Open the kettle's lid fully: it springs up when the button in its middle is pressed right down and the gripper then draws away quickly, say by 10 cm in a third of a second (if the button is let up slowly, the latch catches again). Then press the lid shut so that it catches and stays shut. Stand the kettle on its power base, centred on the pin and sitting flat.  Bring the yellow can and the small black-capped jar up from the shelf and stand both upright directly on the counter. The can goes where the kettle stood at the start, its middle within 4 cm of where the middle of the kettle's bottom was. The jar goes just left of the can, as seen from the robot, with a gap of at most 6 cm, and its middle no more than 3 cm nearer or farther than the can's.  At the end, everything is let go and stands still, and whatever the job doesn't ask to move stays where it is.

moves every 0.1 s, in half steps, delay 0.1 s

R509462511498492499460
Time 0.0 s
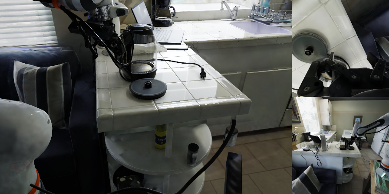C530 R461582450499598519407492536088e424485328

R517424521497482497460
R528398533495474497460
R537388539495470495460
R544400545493468494460
R547414548491468494460
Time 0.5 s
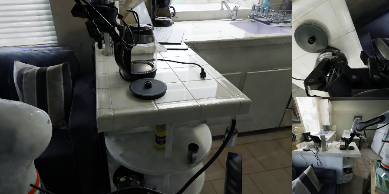C530 R464569454498598519404493526053e425485330

R548432552491468495460
R549442555489466495461
R547452554489466495470
R546458554491466494480
R542464553491466494489
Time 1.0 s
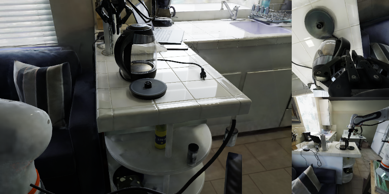C530 R471556461498599515400497508006e428485339

R538468550491466494500
R537472545491466494500
R536474543491468494500
R535478540491468494500
R535482539491468494500
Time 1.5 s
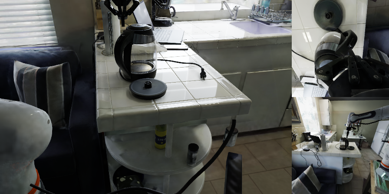C530 R477551469499599511401500489000e431487349

R534484536491466494500
R533488532491466494500
R533488532491466494500
R533490530491468494500
R533492530491468494500
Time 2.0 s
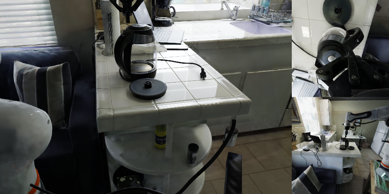C530 R481550474499600507404501471000e434490358

R536494528491468494500
R536496528493468494500
R538496527494468492500
R532496519495478495500
R528498518495486495500
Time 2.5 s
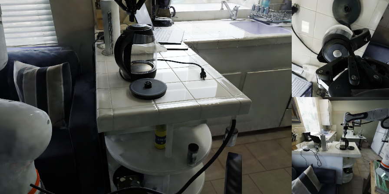C530 R485550479501600505411503454000e436493366

R525498515497492497500
R525498515497494497500
R525500513497496497500
R524502513
R524504513
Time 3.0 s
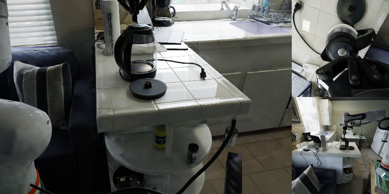C530 R488551482502600504413503451000e438495370

R520502510
R517500507
R514496502
R513494499
R511494499
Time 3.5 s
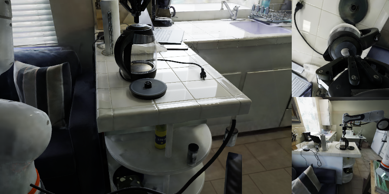C530 R489552484502600503413503451000e439497372

R511494499
R509496498
R506498500
hold
hold
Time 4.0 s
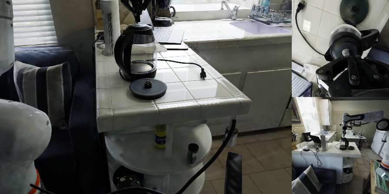C530 R490551483502600503413503450000e439497373

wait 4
R498504501
R499510504
R498516506
R498520506
R498522506
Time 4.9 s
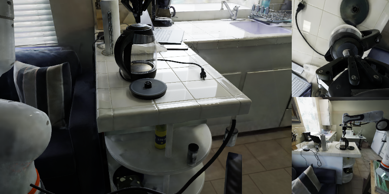C530 R491552484503600502414503450000e439497373

R498522506
R499522504
R497524503
R497524503
R497526503
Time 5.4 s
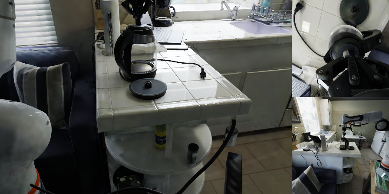C530 R491555484502600501414502450000e440498374

R497530503
R497530503
R495536503
R496542501
R496546501
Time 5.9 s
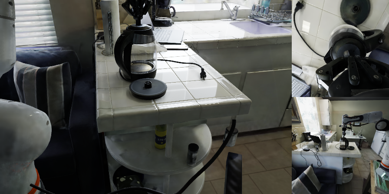C530 R491556484502600501414503450000e440498374

R500500500500500500500
hold
hold
hold
R482508476
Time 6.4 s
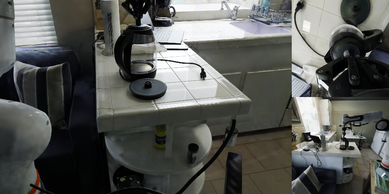C530 R491555484503600502414503450000e439497373

R463510453
R444512431
R440510430
R427472416
R419436408
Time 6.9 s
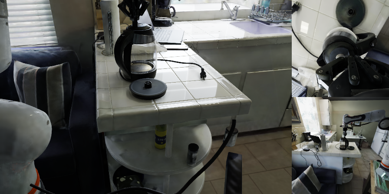C530 R488556479502600500414502449000e438495369

R434408424507504498500
R447396436506506500500
R464426457504506499500
R478464473502506499500
R486492490500506500500
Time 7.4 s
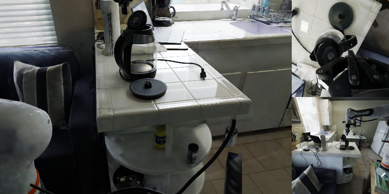C530 R479540468502600502415503448000e433489356

R488504497500506500500
R488506497500506500500
R488504497500506500500
R490502497
R492500498
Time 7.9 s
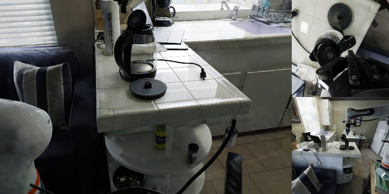C530 R478540467502600501414502449000e433488355

R495500497
R499498496
R499498496
R501498496
hold
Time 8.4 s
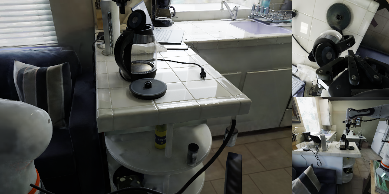C530 R477540467502600501414502450000e432488355

hold
hold
R503500505
R503500505
R503500505
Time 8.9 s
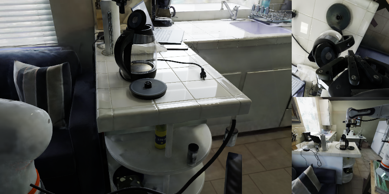C530 R477540466502600501414503450000e432488354

hold
hold
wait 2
R520504526501496490500
R538504550499492479500
R541506557498492477500
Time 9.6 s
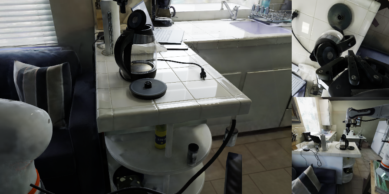C530 R478540468505600502414505450000e432488355

R545508572497488472500
R552508584498486468500
R544504574499488475500
R545510572497488472500
R549516571496486468500
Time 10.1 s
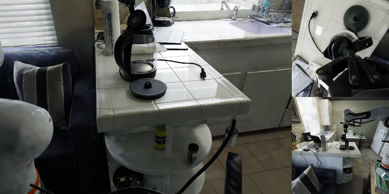C530 R486542477521598503419519445000e433491362

R548526569497484464500
R542538565497484464500
R533544553496486468500
R526548540498490470500
R518546526499494479500
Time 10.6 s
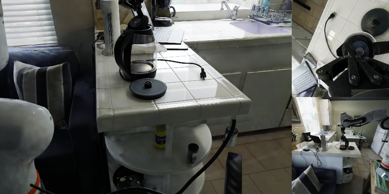C530 R494547488542591505430535438000e433494369

R512542516499498487500
R511536507
R511534505
R510530503
R508530500
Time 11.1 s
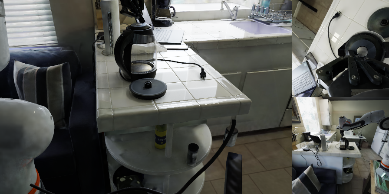C530 R496554492550587506437541434000e433495371

R508520500
R506516500
R505490497
R505464497
R482458489489502493540
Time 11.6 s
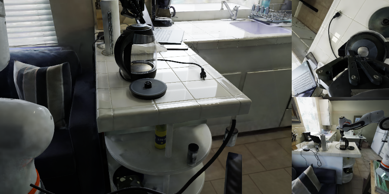C530 R496555493550586507437542435000e432495371

R460458481479500484540
R433470472467498477540
R420482468460496473539
R420492466456500471530
R428500466454502471521
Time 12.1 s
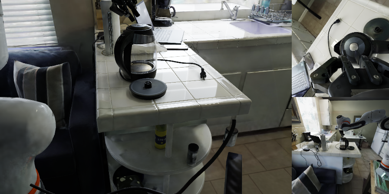C530 R487549489560580497444539427033e428495372

R440510469452504472513
R448518471451506474500
R453526473449506476500
R460528473446506477500
R466532472446506479500
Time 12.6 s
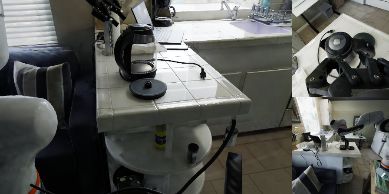C530 R474552482573564476450526417050e422500379

R469534471445508481500
R473538470445508481500
R477540469443508480500
R482544468443510480500
R484546467443510480500
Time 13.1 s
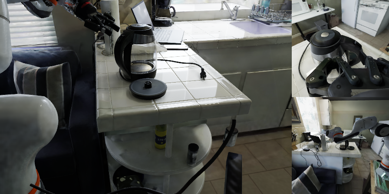C530 R468561476580542457451505413050e416509389

R490546468446512483500
R493540471452512485500
R495532474458512487500
R498522479466510489500
R496514482471510492500
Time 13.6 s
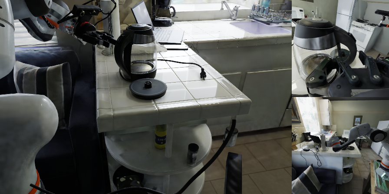C530 R466571471582519446448486416050e412519398

R496508484477510494500
R495504486479510494500
R497504487481508495500
R497504487481508495500
R497506487481508495500
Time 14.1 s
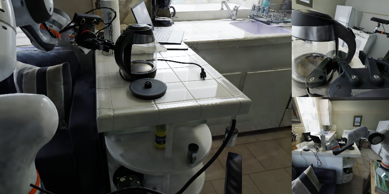C530 R466575469581510443446480419050e411523400

R497502489485508496500
R496498491488508497500
R496492493490508497500
R496488493492508498500
R495488495494506498500
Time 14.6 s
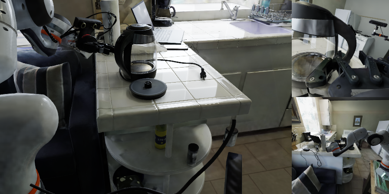C530 R467577468581505442444476420050e411526402

R495488495494506498500
R495492497494506500500
R496496499
hold
hold
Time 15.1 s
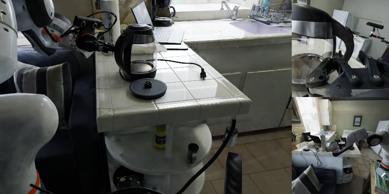C530 R466576467580504440442474422050e411527402

hold
hold
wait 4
R516500488
R529500477
R542500466
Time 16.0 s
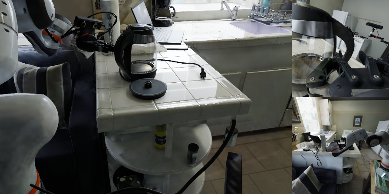C530 R466576467579503439442474423050e411528403

R552502460
R554504461
R552504462505494503500
R544504466506494502500
R539504471508494502500
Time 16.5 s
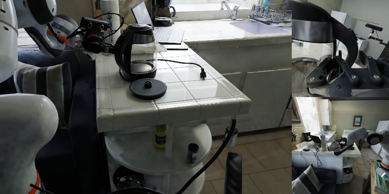C530 R473575462578501437440472425050e413524401

R529504479508494500500
R521506485508492500500
R515506490508492500460
R512508493508494500460
R512508493506494500460
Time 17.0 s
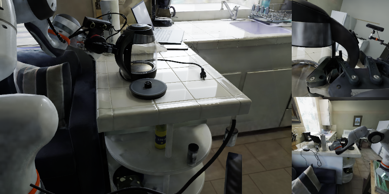C530 R476575460578501437440472425048e414521400

R510508494506494500461
R510506494506494502471
R507506496506496502475
R505506497506498500475
R504506499504500499475
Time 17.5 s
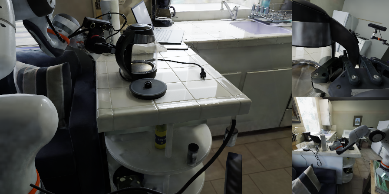C530 R477575459580503439442473423025e415519398

R504506501
R503506503
R503504503
R501504502
R498486508
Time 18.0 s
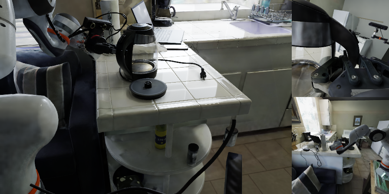C530 R478575459580504440442474422025e415518397

R492466512
R493432511
R494398507500498500490
R500366484498496499490
R508340456499494498490
R506358454497494497490
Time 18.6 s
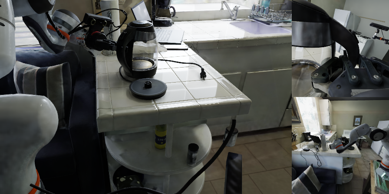C530 R478572460580505441444474421025e416516396

R510374432497494495490
R513392421495490495490
R516406419493488494490
R520414410495486495490
R522416402498486493490
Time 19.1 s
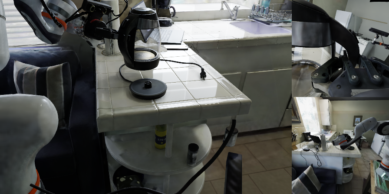C530 R482558450583506444447474419025e418503383

R521420406498486493490
R523430400500486492490
R526438397502486492490
R526444405502486492490
R526458410502488492490
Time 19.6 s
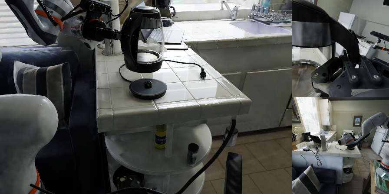C530 R486555435587506450454472416025e421493367

R525468422502488492490
R525474432502490492490
R521472446503492490490
R516462465505496491490
R512460478505498491490
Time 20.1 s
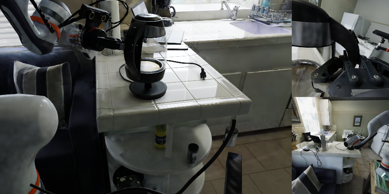C530 R490560422590506456459471413025e423488355

R509460488505498491490
R508462494503500490490
R509462496503500490490
R509460496503500490490
R509460498503502490490
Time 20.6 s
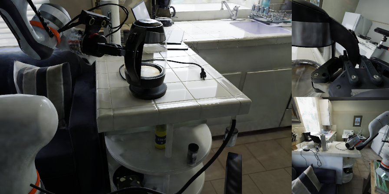C530 R490563419590507458461471412025e424487353

R509460498503502490490
R510456501503502490490
R510452503503502488490
R510448503503502490490
R509448505503502490490
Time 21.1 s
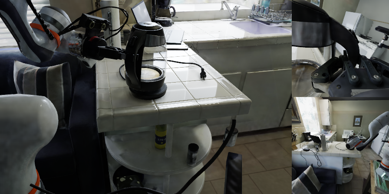C530 R490565418591507458462472412025e424487353

R509448505503502490490
R507448504503502490490
R505450503502504492490
R500456500502504492490
R496468501499504496490
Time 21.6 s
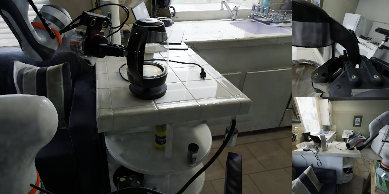C530 R492562419591505458461474412025e424487352

R493482502
R493496502
R495502503
R498504501
R500506500
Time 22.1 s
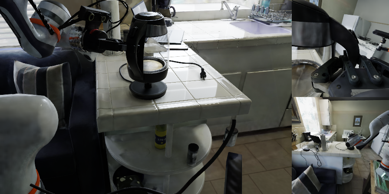C530 R491558419590504457460475412025e424487351

R500506500
R500506500
R500504500
hold
hold
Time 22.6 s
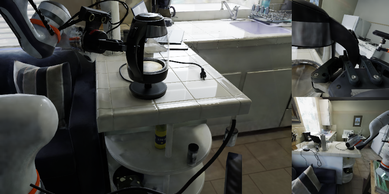C530 R491559419590504457460474412025e424487352

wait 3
R498504501
R498506501501502498490
R496510501499504498490
R494514500499506498490
R494516500
R494518500
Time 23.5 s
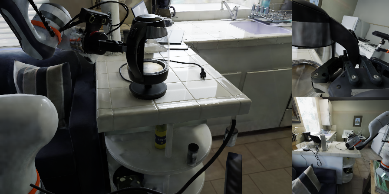C530 R491559419590502457459473413025e424487353

R496520499
R497522497
R497526497
R497530495506502500490
R497532495506502500490
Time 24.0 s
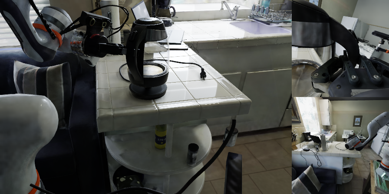C530 R491561420590501456458471414025e423488356

R497536497506502500490
R497538497506502502490
R497538497506502502490
R499534498508502502490
R499534498508500502490
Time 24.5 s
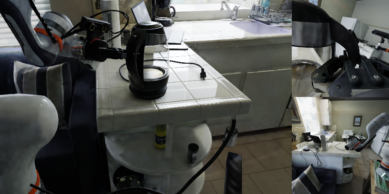C530 R491565419590499456457472414025e423489359

R499534498508500502490
R499532498507502504490
R499528496507502504490
R499524496507502504490
R499520496507502504490
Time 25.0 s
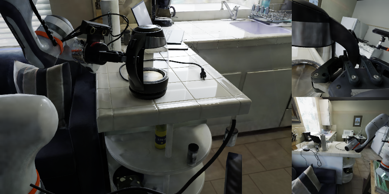C530 R491568420590499456457471414025e422490361

R499518496507502504490
R499518496507502504490
R501516496508500502490
R503510497
R503506497
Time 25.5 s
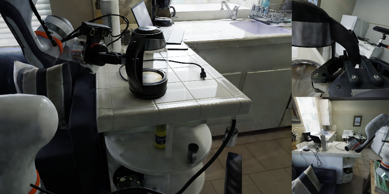C530 R490569419589501455457473414025e422490361

R503504497
R503502497
R501502496
hold
hold
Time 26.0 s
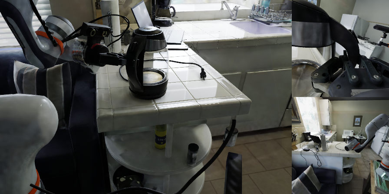C530 R491570419589502455457475413025e422490361

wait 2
R499500496
R500500494
R500500492
R501498490
R501498490
R500498492
R500498494
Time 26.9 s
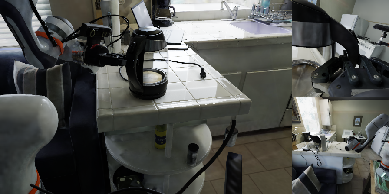C530 R491570419589502455457475413025e422490361

R500498494
R502498494
R501498496
hold
hold
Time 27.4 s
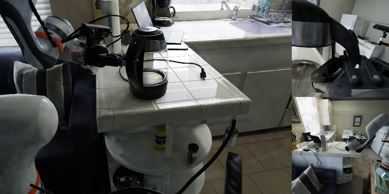C530 R491570418589502455457475413025e422490360

hold
hold
hold
R501498502498500501522
R501498502498500501522
R501498502498500501522
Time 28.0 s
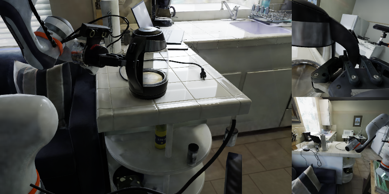C530 R491570418590501456457475413029e423489360

R498506499497502503515
R498514501497500503506
R497518503495500503500
R497518503
R497518503
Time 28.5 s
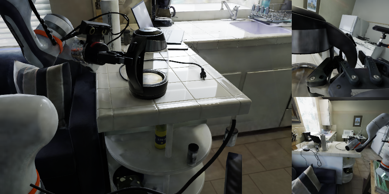C530 R491568418590501456457476413047e423489359

R498516501
R498514501
R498510501
R498506501
R478502511
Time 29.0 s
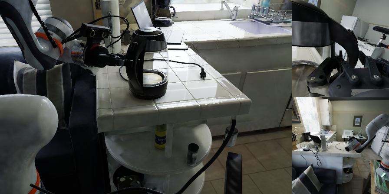C530 R491570418590500456458473413047e422490360

R460500518
R434498528503502503500
R416496533503502503500
R429492526
R425500517503504505500
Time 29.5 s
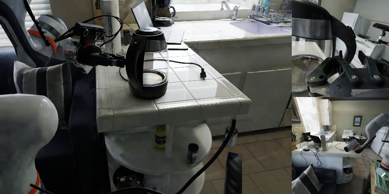C530 R483571421590505457459474413047e421490361

R422512506504506507500
R415516500506508510500
R413526493509508513539
R413534485512508516539
R416544479514508516537
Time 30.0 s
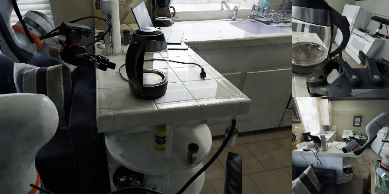C530 R468576423588515455460472413053e418491363

R442532484513506512528
R446540485515506512519
R447548482517506515511
R438560477518508519500
R451544481515506514500
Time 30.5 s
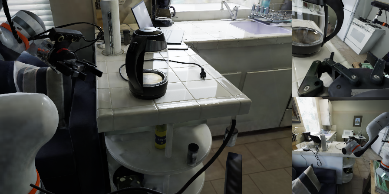C530 R457584420584526453460472413086e416491362

R454550479515506512500
R454560477515508512500
R451572474517508515500
R463556477514508510500
R463562482512508508500
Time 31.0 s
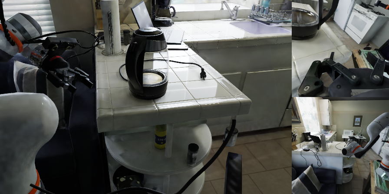C530 R448595418578540452460474412086e416491362

R465572484512510508500
R461586485514512508500
R470568488511510505500
R474572489510510503500
R475578493510510501500
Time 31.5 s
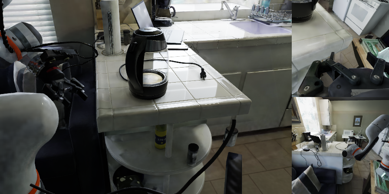C530 R441609417572550451458476413086e415492366

R472590495512512503500
R479572492508510500500
R485576496507510498500
R488580499507510498500
R488590505509510498500
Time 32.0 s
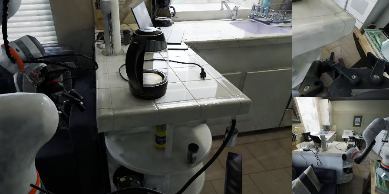C530 R437623416568554451455478413086e413496373

R493574504507510496500
R498576508506508493500
R503582511505508491500
R506592516505506491500
R508576515505506491500
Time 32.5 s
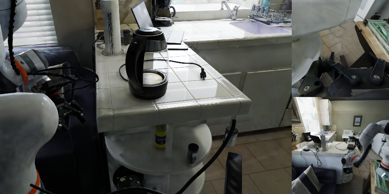C530 R434637417567555450452481414086e410503382

R518578517504502486500
R525580521504498485500
R531588525505494481500
R527572522505494483500
R533574523504490478500
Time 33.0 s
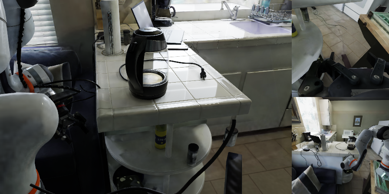C530 R436652419568553450451483415086e408513392

R538576529502488476500
R543582534503484472500
R535566530504486476500
R543568532505484474500
R550566536505480472500
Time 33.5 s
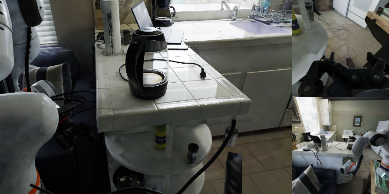C530 R440666421575546453454487412086e404527401

R557568540506476469500
R569568544507472467500
R576564548507468465500
R572554547507470467500
R578536550507468467500
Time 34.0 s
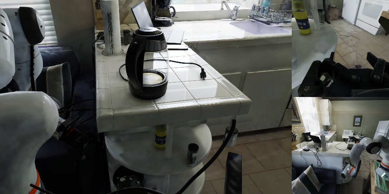C530 R450678426587535464464494407086e399542406

R584522556509464467500
R577510554508466469500
R580496555510466472500
R582484557509464473500
R580476557509464475500
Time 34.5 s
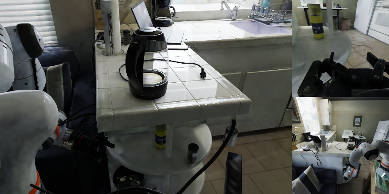C530 R464682433596521480480500402086e395554408

R578466556506466477500
R578456556506466479500
R576450556506464479500
R575444553505466481500
R573440551503466480500
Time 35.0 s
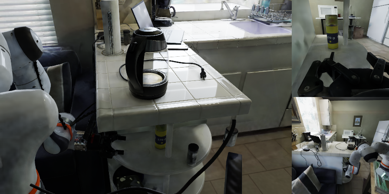C530 R479678443600510498498503400086e394558408

R567440549503468482500
R552450539504474486500
R545460531503480490500
R540468527502484492500
R539472525502486494500
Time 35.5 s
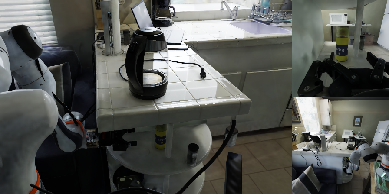C530 R491671449599502510510502401086e395558408

R535474522503486495500
R532478519503488495500
R527480516503490495500
R523484515503490497500
R523484515503490497500
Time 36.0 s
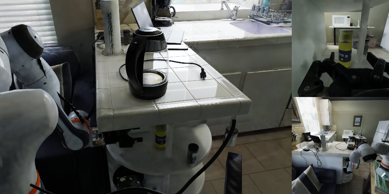C530 R496668452599500514514501401086e395558408

R522484516505490497500
R523484515505490497500
R519488513504492499500
R514490510502492499500
R510490509502494499500
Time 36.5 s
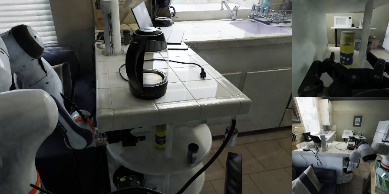C530 R499667453599499516516501401086e396559408

R508490508502494499500
R508490508504494499500
R508490508504494499500
R507492506
R504494501
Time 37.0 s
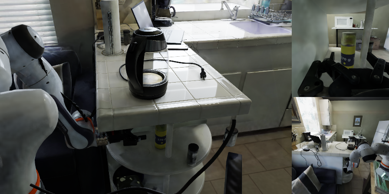C530 R500666454598498517517501402086e396559409

hold
hold
hold
hold
hold
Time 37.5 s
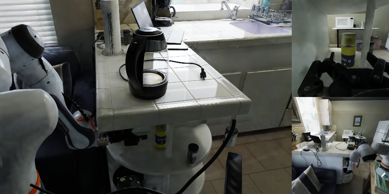C530 R500666454598498519519503402086e396559409

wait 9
R516502502500504500500
R531506506
R547510509500508500500
R561516510499510502500
R567522512498510501500
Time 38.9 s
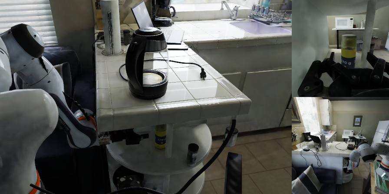C530 R502665454598497518518503402086e396559409

R569526514496508499500
R562526515496506499500
R555528517
R547526517
R543524518494500498500
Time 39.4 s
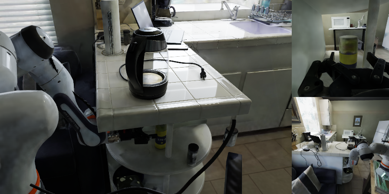C530 R513665455599498513513505401086e403561411

R531522515494500498500
R529520514494500498500
R527520514494500498500
R524520513494500498500
R520520512494500500500
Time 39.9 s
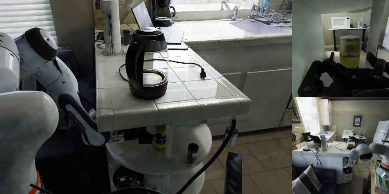C530 R517665456599498513513505401086e405563412

R516520510494500500500
R514520510494500500460
R512518509494500498460
R512518509494500498460
R510518509494500498460
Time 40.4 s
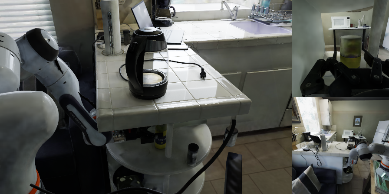C530 R518666456599498513513504401070e406563412

R509514506496500499460
R503510503498500499460
R499510502499500502460
R496510499499500502460
R496510499499500502460
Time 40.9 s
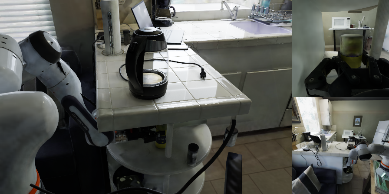C530 R520667457599497513513503401054e407565412

R496510499
R496510499
R496510499
R496510499
R495504497500500500490
R491500495
R489496495501500496490
R488490492
R488490492
R488490492
R488490492
R488490492
R488490492
R489492493
R491492494
R495492495
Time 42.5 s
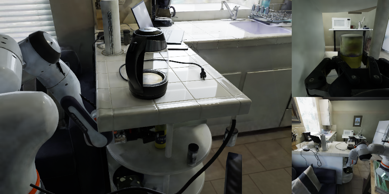C530 R519667457599496513513502401054e407565412

R499492496
R501492496
R503492497
R503492497
R502492499
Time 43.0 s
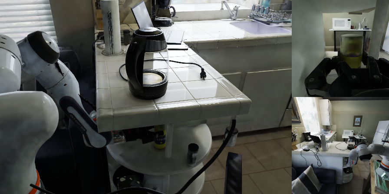C530 R518667457599496514514502401054e406565412

R502492499
R502492501
R502492501
R502494501
R502496501
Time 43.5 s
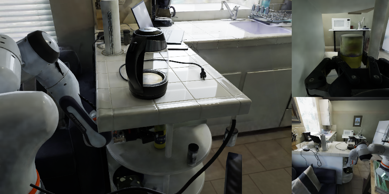C530 R518666456599496513513503401054e406565412

hold
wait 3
R482500497
R462500494
R439498490
R419498486
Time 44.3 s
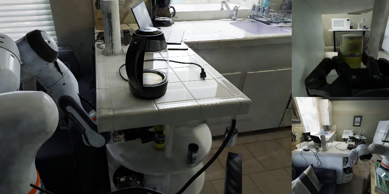C530 R517666456599496513513503401054e404564411

R405496483
R400492479
R416492481
R418488480
R417486478
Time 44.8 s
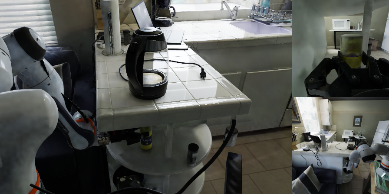C530 R501665454599495514514503401054e397561409

R412484474
R433486480
R431482481496498501490
R427478478
R418476476
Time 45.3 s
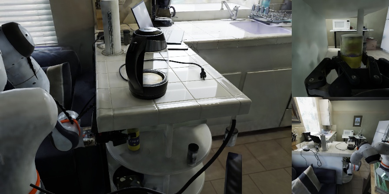C530 R486663450599495514514504401054e389555405

R431478479
R427474480495498503490
R427468480495496503490
R419464478495496503490
R434468482
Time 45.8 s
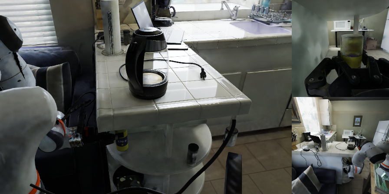C530 R472660446599496516516503401054e383549401

R430464483
R426460482495498503490
R420458480495496503490
R433464486495496503490
R431458486495496503490
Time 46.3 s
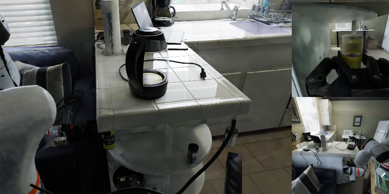C530 R459654442598497519519504402054e379541396

R429454485493496502490
R423448485493496504490
R437456489495498505490
R422440489495498505490
R408424488495496505490
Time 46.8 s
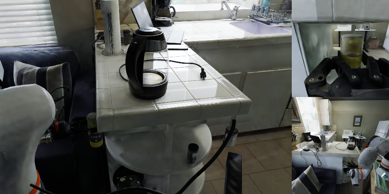C530 R446647439598499522522503402054e376532389

R400398494492498506490
R398378501492498508490
R427358517493502511490
R457346530492508512490
R491342541492512512490
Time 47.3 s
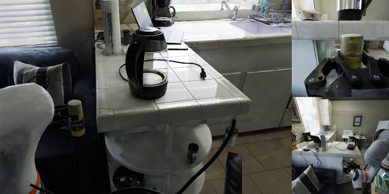C530 R430629439597501523523502403054e379517379

R514342547494514513490
R528344549494516513490
R534346549495516511490
R544350553495514509490
R548350561496512507490
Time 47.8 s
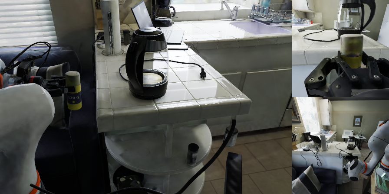C530 R432601446599507513513501401054e392501370

R563362573498512506490
R578370585499512502490
R587398586500510500490
R587422584499508496490
R584440581499506496490
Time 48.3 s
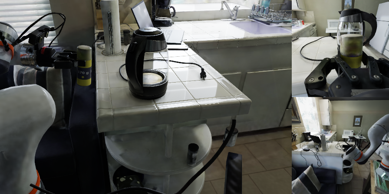C530 R445580454599511502502501400054e404494365

R558460570
R557472573499498496490
R563480579500498494490
R576482587500500494490
R565486580500498494490
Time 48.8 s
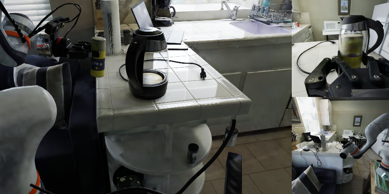C530 R457574459599511497497502400054e407494367

R569488583498500493490
R572492586498498491490
R581494590498500491490
R567494582500498492490
R571498583498498491490
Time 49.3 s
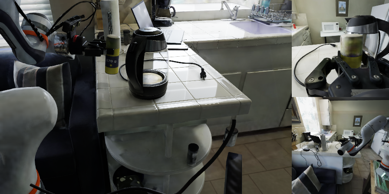C530 R470574466599509493493502400054e408498373

R575500584498498491490
R584504589498498491490
R569502581498498493490
R573508582498498491490
R575514584498496491490
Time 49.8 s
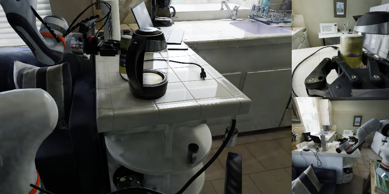C530 R483576472599507489489503401054e409503381

R576518585498496491490
R568514578498496491490
R557520573496496491490
R546524568496494493490
R537526564496494493490
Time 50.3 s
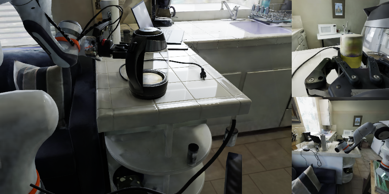C530 R494581478599505486486503401054e410509389

R531524560497494495490
R529520555497494495490
R525516552499494496490
R524514548499494496490
R522514547501494498490
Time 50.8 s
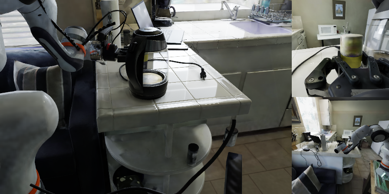C530 R498586481599503486486502401054e410514394

R523514546501494498490
R523516544
R522516541
R518516540
R515516537498494499490
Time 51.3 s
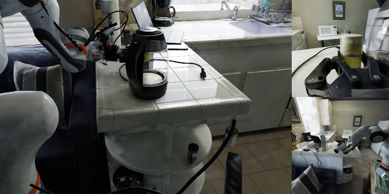C530 R499586482599503486486503401054e411516395

R513516537498494499490
R513516537498494499490
R513516537498494499490
R512516532
R509516529
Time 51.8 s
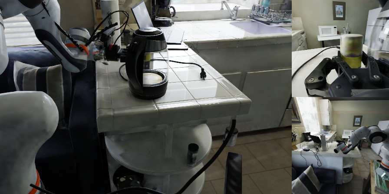C530 R500586484599502486486503401054e411517396

R508516523
R505516518
R505516514
R503516511
R502516509
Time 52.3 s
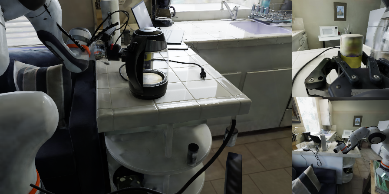C530 R501586486599501487487503401054e411518397

R502516509
R502516509
R502516509499496502520
R502516509499496502520
R502516509499496502520
R501512504500498500514
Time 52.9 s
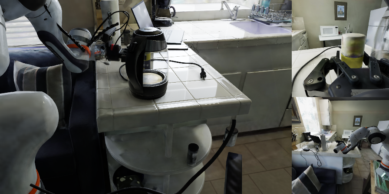C530 R501588486599502488488502401065e411519397

R499500502500500500506
R499492504
R498490501
R498490499
R499494498
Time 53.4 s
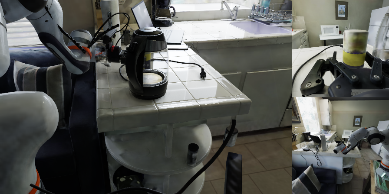C530 R501589487599502489488502401075e411520398

R499496496
R499496496
R499496496
R477486494
R454476494
R426472490501504502500
R409470486501508504500
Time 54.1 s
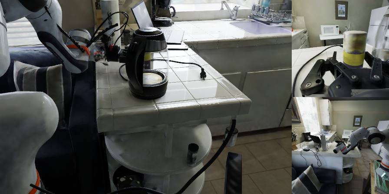C530 R499588488599502488488503401075e411519398

R422480483499510504500
R422484468499518510500
R422488458500526515500
R427488455500528516500
R423486448503534519500
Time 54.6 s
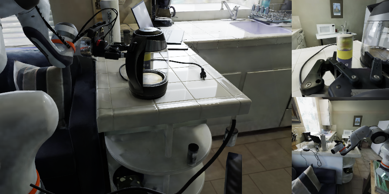C530 R485583485598506481481505402075e407517395

R421484439504538524500
R439490450503532519500
R438488446504534522500
R436490437506540522500
R433488428510546525500
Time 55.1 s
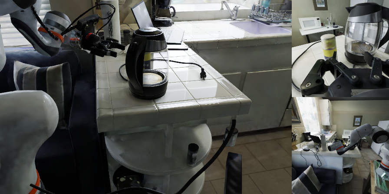C530 R473580475591518462461506408075e406515394

R431486425512548526500
R434486424516548525500
R438488421518550524500
R446488417521550522500
R450486416523552521500
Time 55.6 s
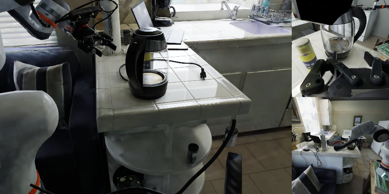C530 R463576462573534440436504424075e408513392

R455484413524552519500
R460482410524552517500
R466480404524552517500
R472480397523552515500
R482478391524552513500
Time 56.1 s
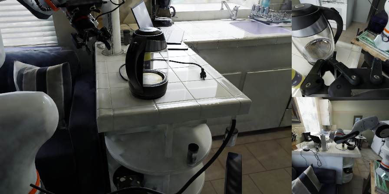C530 R457571448548550428415505447075e413506386

R487478389524552513500
R487488411518540509500
R493488411516540509500
R495490410517540507500
R494496422515536506500
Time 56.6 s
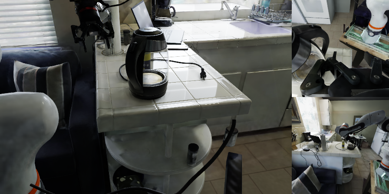C530 R458565432526561425404505472075e421496373

R502494418515538506500
R508494415517540507500
R508498425515538506500
R513502421515540506500
R518504420517542507500
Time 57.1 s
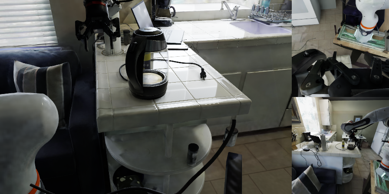C530 R462560419509566426400505493075e427490360

R514510431515538504500
R521516431515540504500
R527522431515544504500
R521524444514540504500
R528534443512542503500
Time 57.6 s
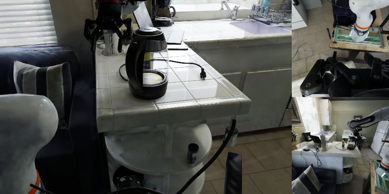C530 R470558405492571430401504515075e432487348

R531542446512544503500
R524542459510540503500
R527552460508542502500
R531558463506546502500
R524556471505540503500
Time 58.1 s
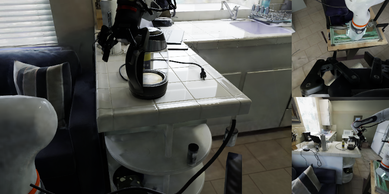C530 R479562394477573436407503537075e435486341

R528564472503542503500
R533572476503544503500
R529570483501542502500
R535578485499542504500
R539584488498544506500
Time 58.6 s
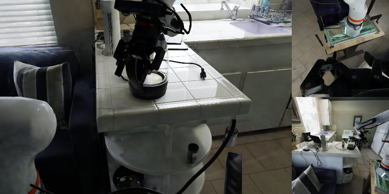C530 R486572386462574444418501557075e438486340

R538580492497542503500
R541586493497542505500
R543590493495542505500
R542588497497540505500
R547590496497538505500
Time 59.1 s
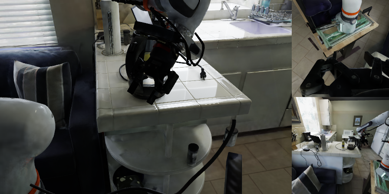C530 R493584381447572454434499575075e441488349

R553592496496538507500
R554588498497536505500
R561590498497536505500
R563592498497536505500
R562590500497534505500
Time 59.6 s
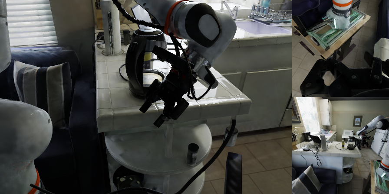C530 R499599378435568466453499588075e448494362

R563592498498534508500
R565596499498534508500
R562592500498534508500
R562594500498534508500
R562594502497534510500
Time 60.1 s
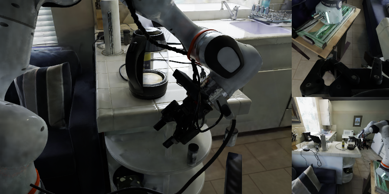C530 R507614376425564481474498597075e460506373

R557588503499532510500
R557588503499534512500
R559590504499534512500
R557586505499534512500
R558588507497536512500
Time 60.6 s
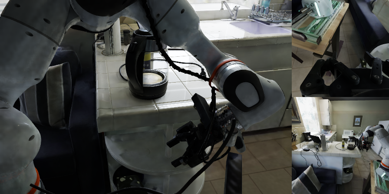C530 R516630374419559498494496600075e474520376

R559588510497536512500
R557584511497536512500
R559586512496536514500
R561588512498536514500
R558586514498536514500
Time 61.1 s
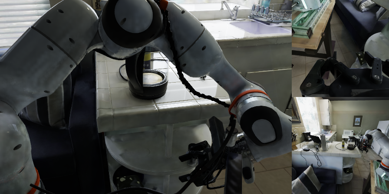C530 R524644374417554516516495599075e487535372

R560590514498536514500
R562592517498536514500
R559588518499534512500
R560588523501534513500
R560588524501536513500
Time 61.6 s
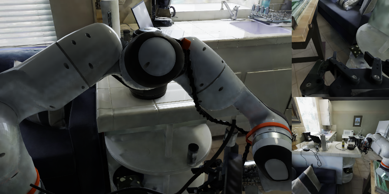C530 R533659376420548535537495593075e498551362

R557584526501534513500
R557586528501534513500
R558588530503536513500
R552582531501534513500
R553584535501536511500
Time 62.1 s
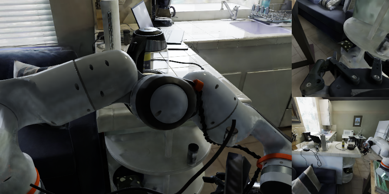C530 R543671380427542554557494582075e503566352

R555588542502540509500
R547578540500534506500
R545572549497540505500
R542568559495546505500
R534548573489552503500
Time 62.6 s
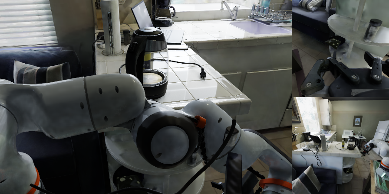C530 R553682386441538571575494566075e504577345

R520530580487554503500
R498500582484556504500e493372564
R479470584482556505500e486338573
R463442577489558509500
R447426564496558514500
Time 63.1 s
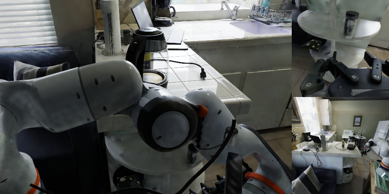C530 R560685402466540585592494540075e503569350

R444440545501546513500
R445462527501534511500
R457484513500526506500
R467498508499520504500
R476506506498516501500
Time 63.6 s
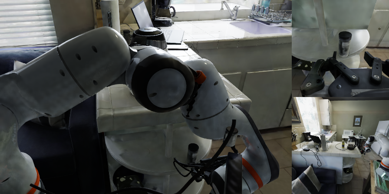C530 R554674413483534592598500519075e501550354

R482508505498514501500
R486508505496514499500
R488508505496512499500
R489510503496512499500
R490512497496510499500
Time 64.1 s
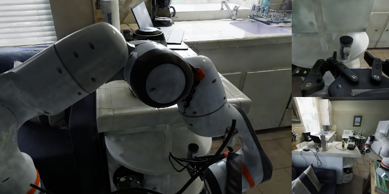C530 R552672416487531594599500514075e500548355

R491514494494508498500
R492516490492508498500
R493516488492506500500
R495516488492506500500
R495518488492506500500
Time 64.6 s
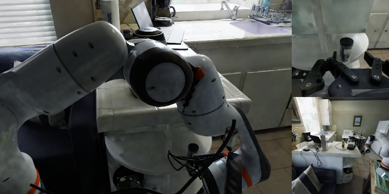C530 R552672417488530595599500512075e500547355

R494516490494506498500
R493510494
R495506497
hold
hold
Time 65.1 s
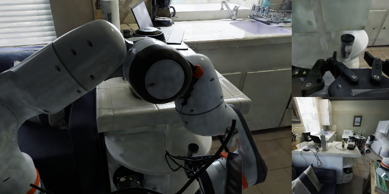C530 R551674416491533594600500509075e499546356

hold
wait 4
R498504516502496501500
R495506532502494501500
R493508548504492501500
R494512559504490501500
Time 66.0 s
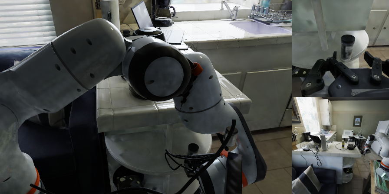C530 R550673417490533594599500510075e499546357

R498514562503492503500
R501518558503492503500
R502520552501496504500
R504520547501498504500
R506518541
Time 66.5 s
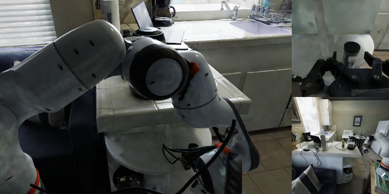C530 R548673426486532594599498515075e498547360

R507516537
R509514527
R510514525500500506500
R510512525500500506500
R509512521500500506500
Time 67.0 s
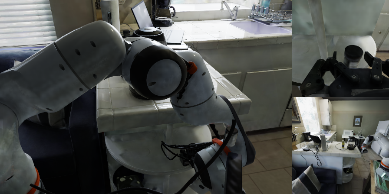C530 R547674432485532594599498516075e497549362

R510514517
R509514513
R510514509501502504460
R510514509501502504460
R510512509501502504460
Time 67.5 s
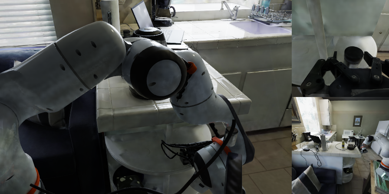C530 R547674433485532594599498517068e497549363

R508510508501502504460
R507508506501500504460
R506504502501500502460
R502504499501500502460
R499504496500500500460
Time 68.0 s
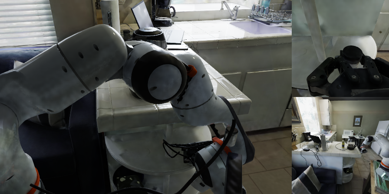C530 R548675435485531594599500516043e498551363

R498504493500500500460
R496504493
R496504493
R496504493
R495504495
R496500491
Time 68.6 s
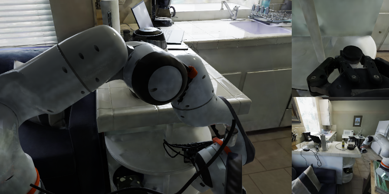C530 R549675435485531594599501515043e498551363

R497496489
R497490487
R496486484
R496486484
R495486488
R492486492
R491486494
R489486493
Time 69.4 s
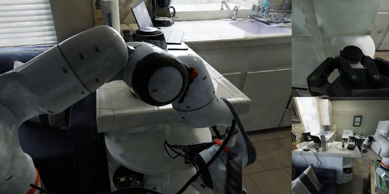C530 R550675434486531594599501514043e498551362

R489486493
R489486493
R491486494
R492486498
R496486501
R498488506
R498492506
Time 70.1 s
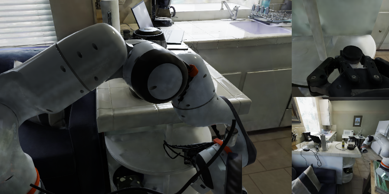C530 R549674432485532594599501515043e498550362

R498496506
R499500504
hold
hold
hold
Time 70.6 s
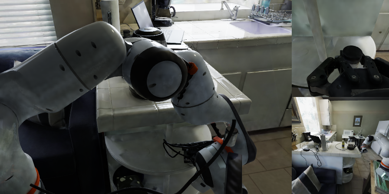C530 R548673433485531594599500516043e498549362

hold
R505496483
R506492464
R506480441502498501490
R505470427502496501490
R496448414500490500490
R488430408498486499490
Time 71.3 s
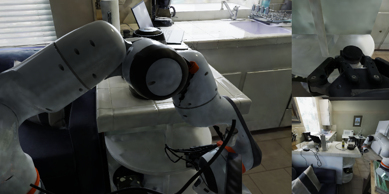C530 R549672425483532593598500518043e498547360

R469406409494476498490
R450390416490468497490
R432378430488462497490
R418374443485460494490
R409376455483458493490
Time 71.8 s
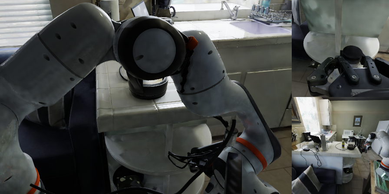C530 R543657408467537587593499536043e495534356

R402378463482458491490
R401382469480456488490
R401384469480456488490
R401384469483456487490
R403384469483458485490
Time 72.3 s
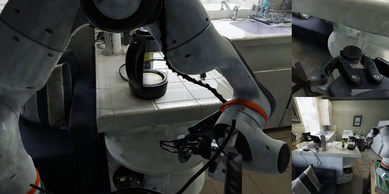C530 R526636401446549569578499563043e482514356

R405386470485458486490
R406386471486458484490
R410386472486456484490
R412386474486456482490
R414386475488456482490
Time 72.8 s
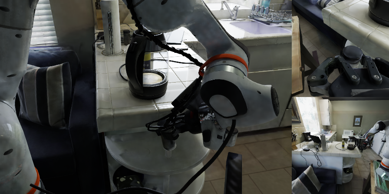C530 R508616395433559545554498584043e464498352

R416388475488458482490
R419390476490458483490
R423392477493456481490
R429396481494454484490
R432398482494454484490
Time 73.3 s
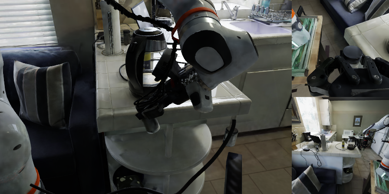C530 R492597390428566521525497597043e446488342

R442406484495452488490
R450414484496450491490
R466426489497448495490
R481436493498448501490
R498446501497448505490
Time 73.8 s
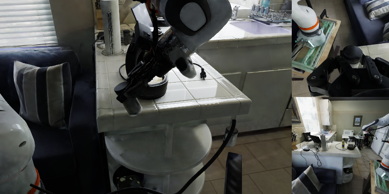C530 R478581386427568496493498600043e435485335

R510452509495446509490
R513454520494446509490
R513456528492444506490
R507452541493444502490
R500446548496442499490
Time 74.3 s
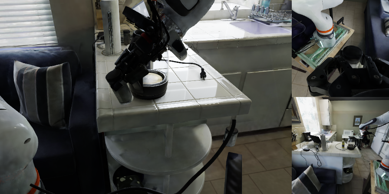C530 R473572386428563471461498592043e436486339

R493440558497442495490
R487436563500442494490
R486438573500442492490
R489442580502442494490
R491450589499444496490
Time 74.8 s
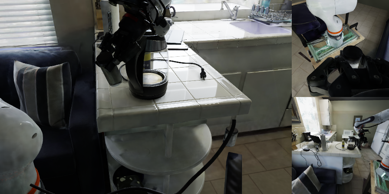C530 R467562394444564447431499572043e435486345

R493458595499444498490
R497466603496444499490
R498470607494444500490
R501474612492444500490
R500478616492444500490
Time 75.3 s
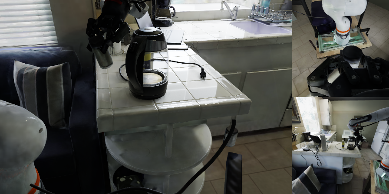C530 R461555407466564431410501544043e435489355

R501480620491444502490
R500482624491444502490
R499484626489446501490
R500486629489446501490
R503492602491464502490
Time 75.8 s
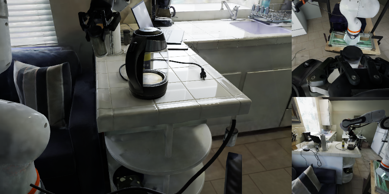C530 R459552423494559420400503509043e435495371

R503496602491464502490
R506498607491462502490
R509498588493470502490
R505504597494466500490
R508508602492462500490
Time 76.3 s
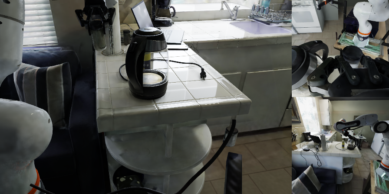C530 R458551438515553417401503484043e432505386

R514514609490454499490
R513524613488452499490
R518534610488450499490
R524540604490452499490
R533548600492450500490
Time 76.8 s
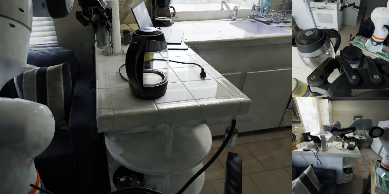C530 R460552453542545421411503455043e427516397

R542550596494448498490
R548552592496446499490
R550554584495444497490
R552558576495444497490
R553556570493442496490
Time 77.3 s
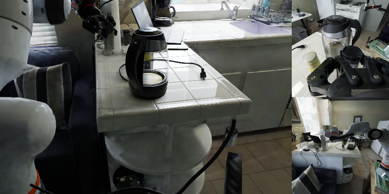C530 R466560468563541434427502432043e423520400

R555556565493440496490
R558558561495440497490
R559562557495442497490
R558564553497442497490
R544548537499456498490
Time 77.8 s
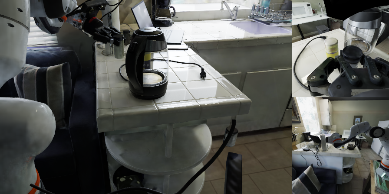C530 R474572481584535458454501411043e424516396

R539552533499458498490
R536554537500458500490
R533554538500460500490
R527556530502468501490
R521552522504476501490
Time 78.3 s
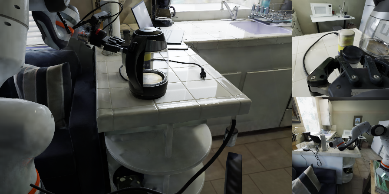C530 R482582488593531479479499402043e427512393

R515546521506482502490
R511538520508486502490
R511532520508488502490
R511528522510490503490
R511526522510490503490
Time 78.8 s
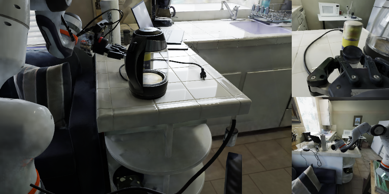C530 R485591489595530489490496401043e429511392

R509526521510492503490
R509528521510492503490
R509528521510492503490
R509524521510494503490
R507520519509494505490
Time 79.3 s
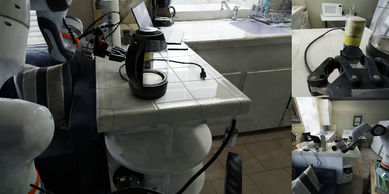C530 R485593490595529492493496400043e429511392

R507516521509496505490
R505514520509496505490
R505514520509496505490
R505514518509496505490
R504514516507498504490
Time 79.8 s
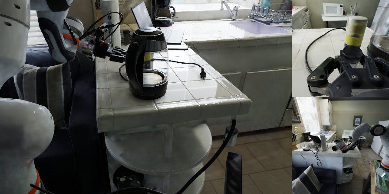C530 R486594491595529494494498400043e429511392

R501514511
R498514508
R497514505
R497514505
R497514505
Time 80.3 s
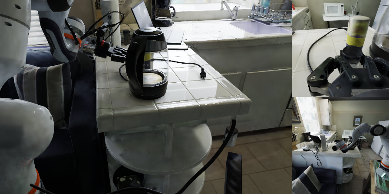C530 R487594492595530495495500400043e430511392

R497514505501500502520
R497514505501500502520
R497514505501500502520
R498510501499500502514
R498500499498502499505
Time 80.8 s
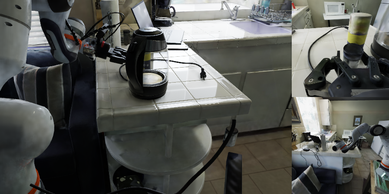C530 R486596492595531496496501400060e430512393

R500494500
R500492500
R500492500
R501494498
R501496498
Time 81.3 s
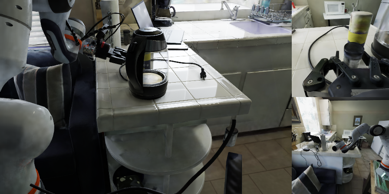C530 R486596493595531496496501400063e430512393

R501496496
hold
R476488498498500501500
R452478500
R430466500498500508500
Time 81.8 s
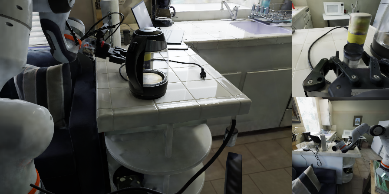C530 R485595493595530495495501400063e430512393

R419458499499500510500
R422454496499500512500
R419432493499500518500
R417412492500500525500
R439426490499500520500
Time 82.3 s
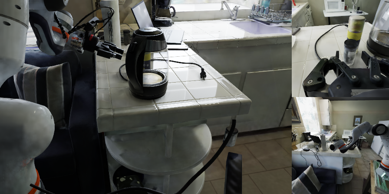C530 R473590494593535496495501400063e427511392

R464446488498500514500
R485476486498500508500
R495496486
R497504487
R497504489
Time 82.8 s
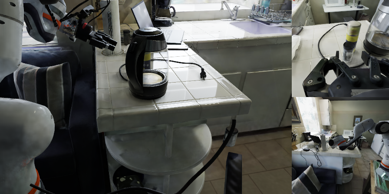C530 R466581494590543496495501400063e425506388

R499502489
R500498492
R499496496
R497494497
R496494499
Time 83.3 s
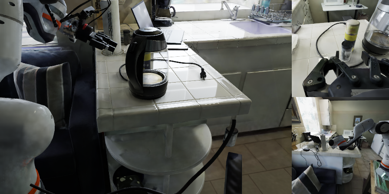C530 R466582493590544495494500400063e425506387

R498496499
hold
hold
R501504504
R501504504
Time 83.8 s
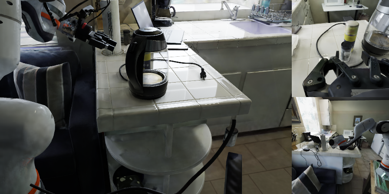C530 R466581493590544495495500400063e425505386

hold
hold
hold
hold
hold
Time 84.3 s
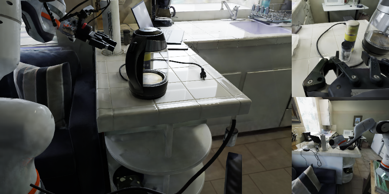C530 R466581493590544496495500400063e425505386

hold
hold
hold
hold
hold
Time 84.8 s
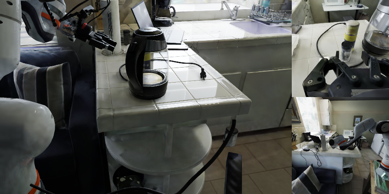C530 R466581493590544496495500400063e425505386

hold
hold
hold
hold
hold
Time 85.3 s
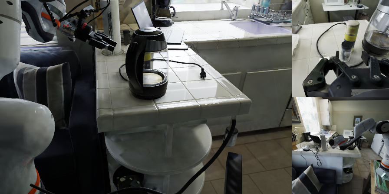C530 R466581493590544496495500400063e425505386

done
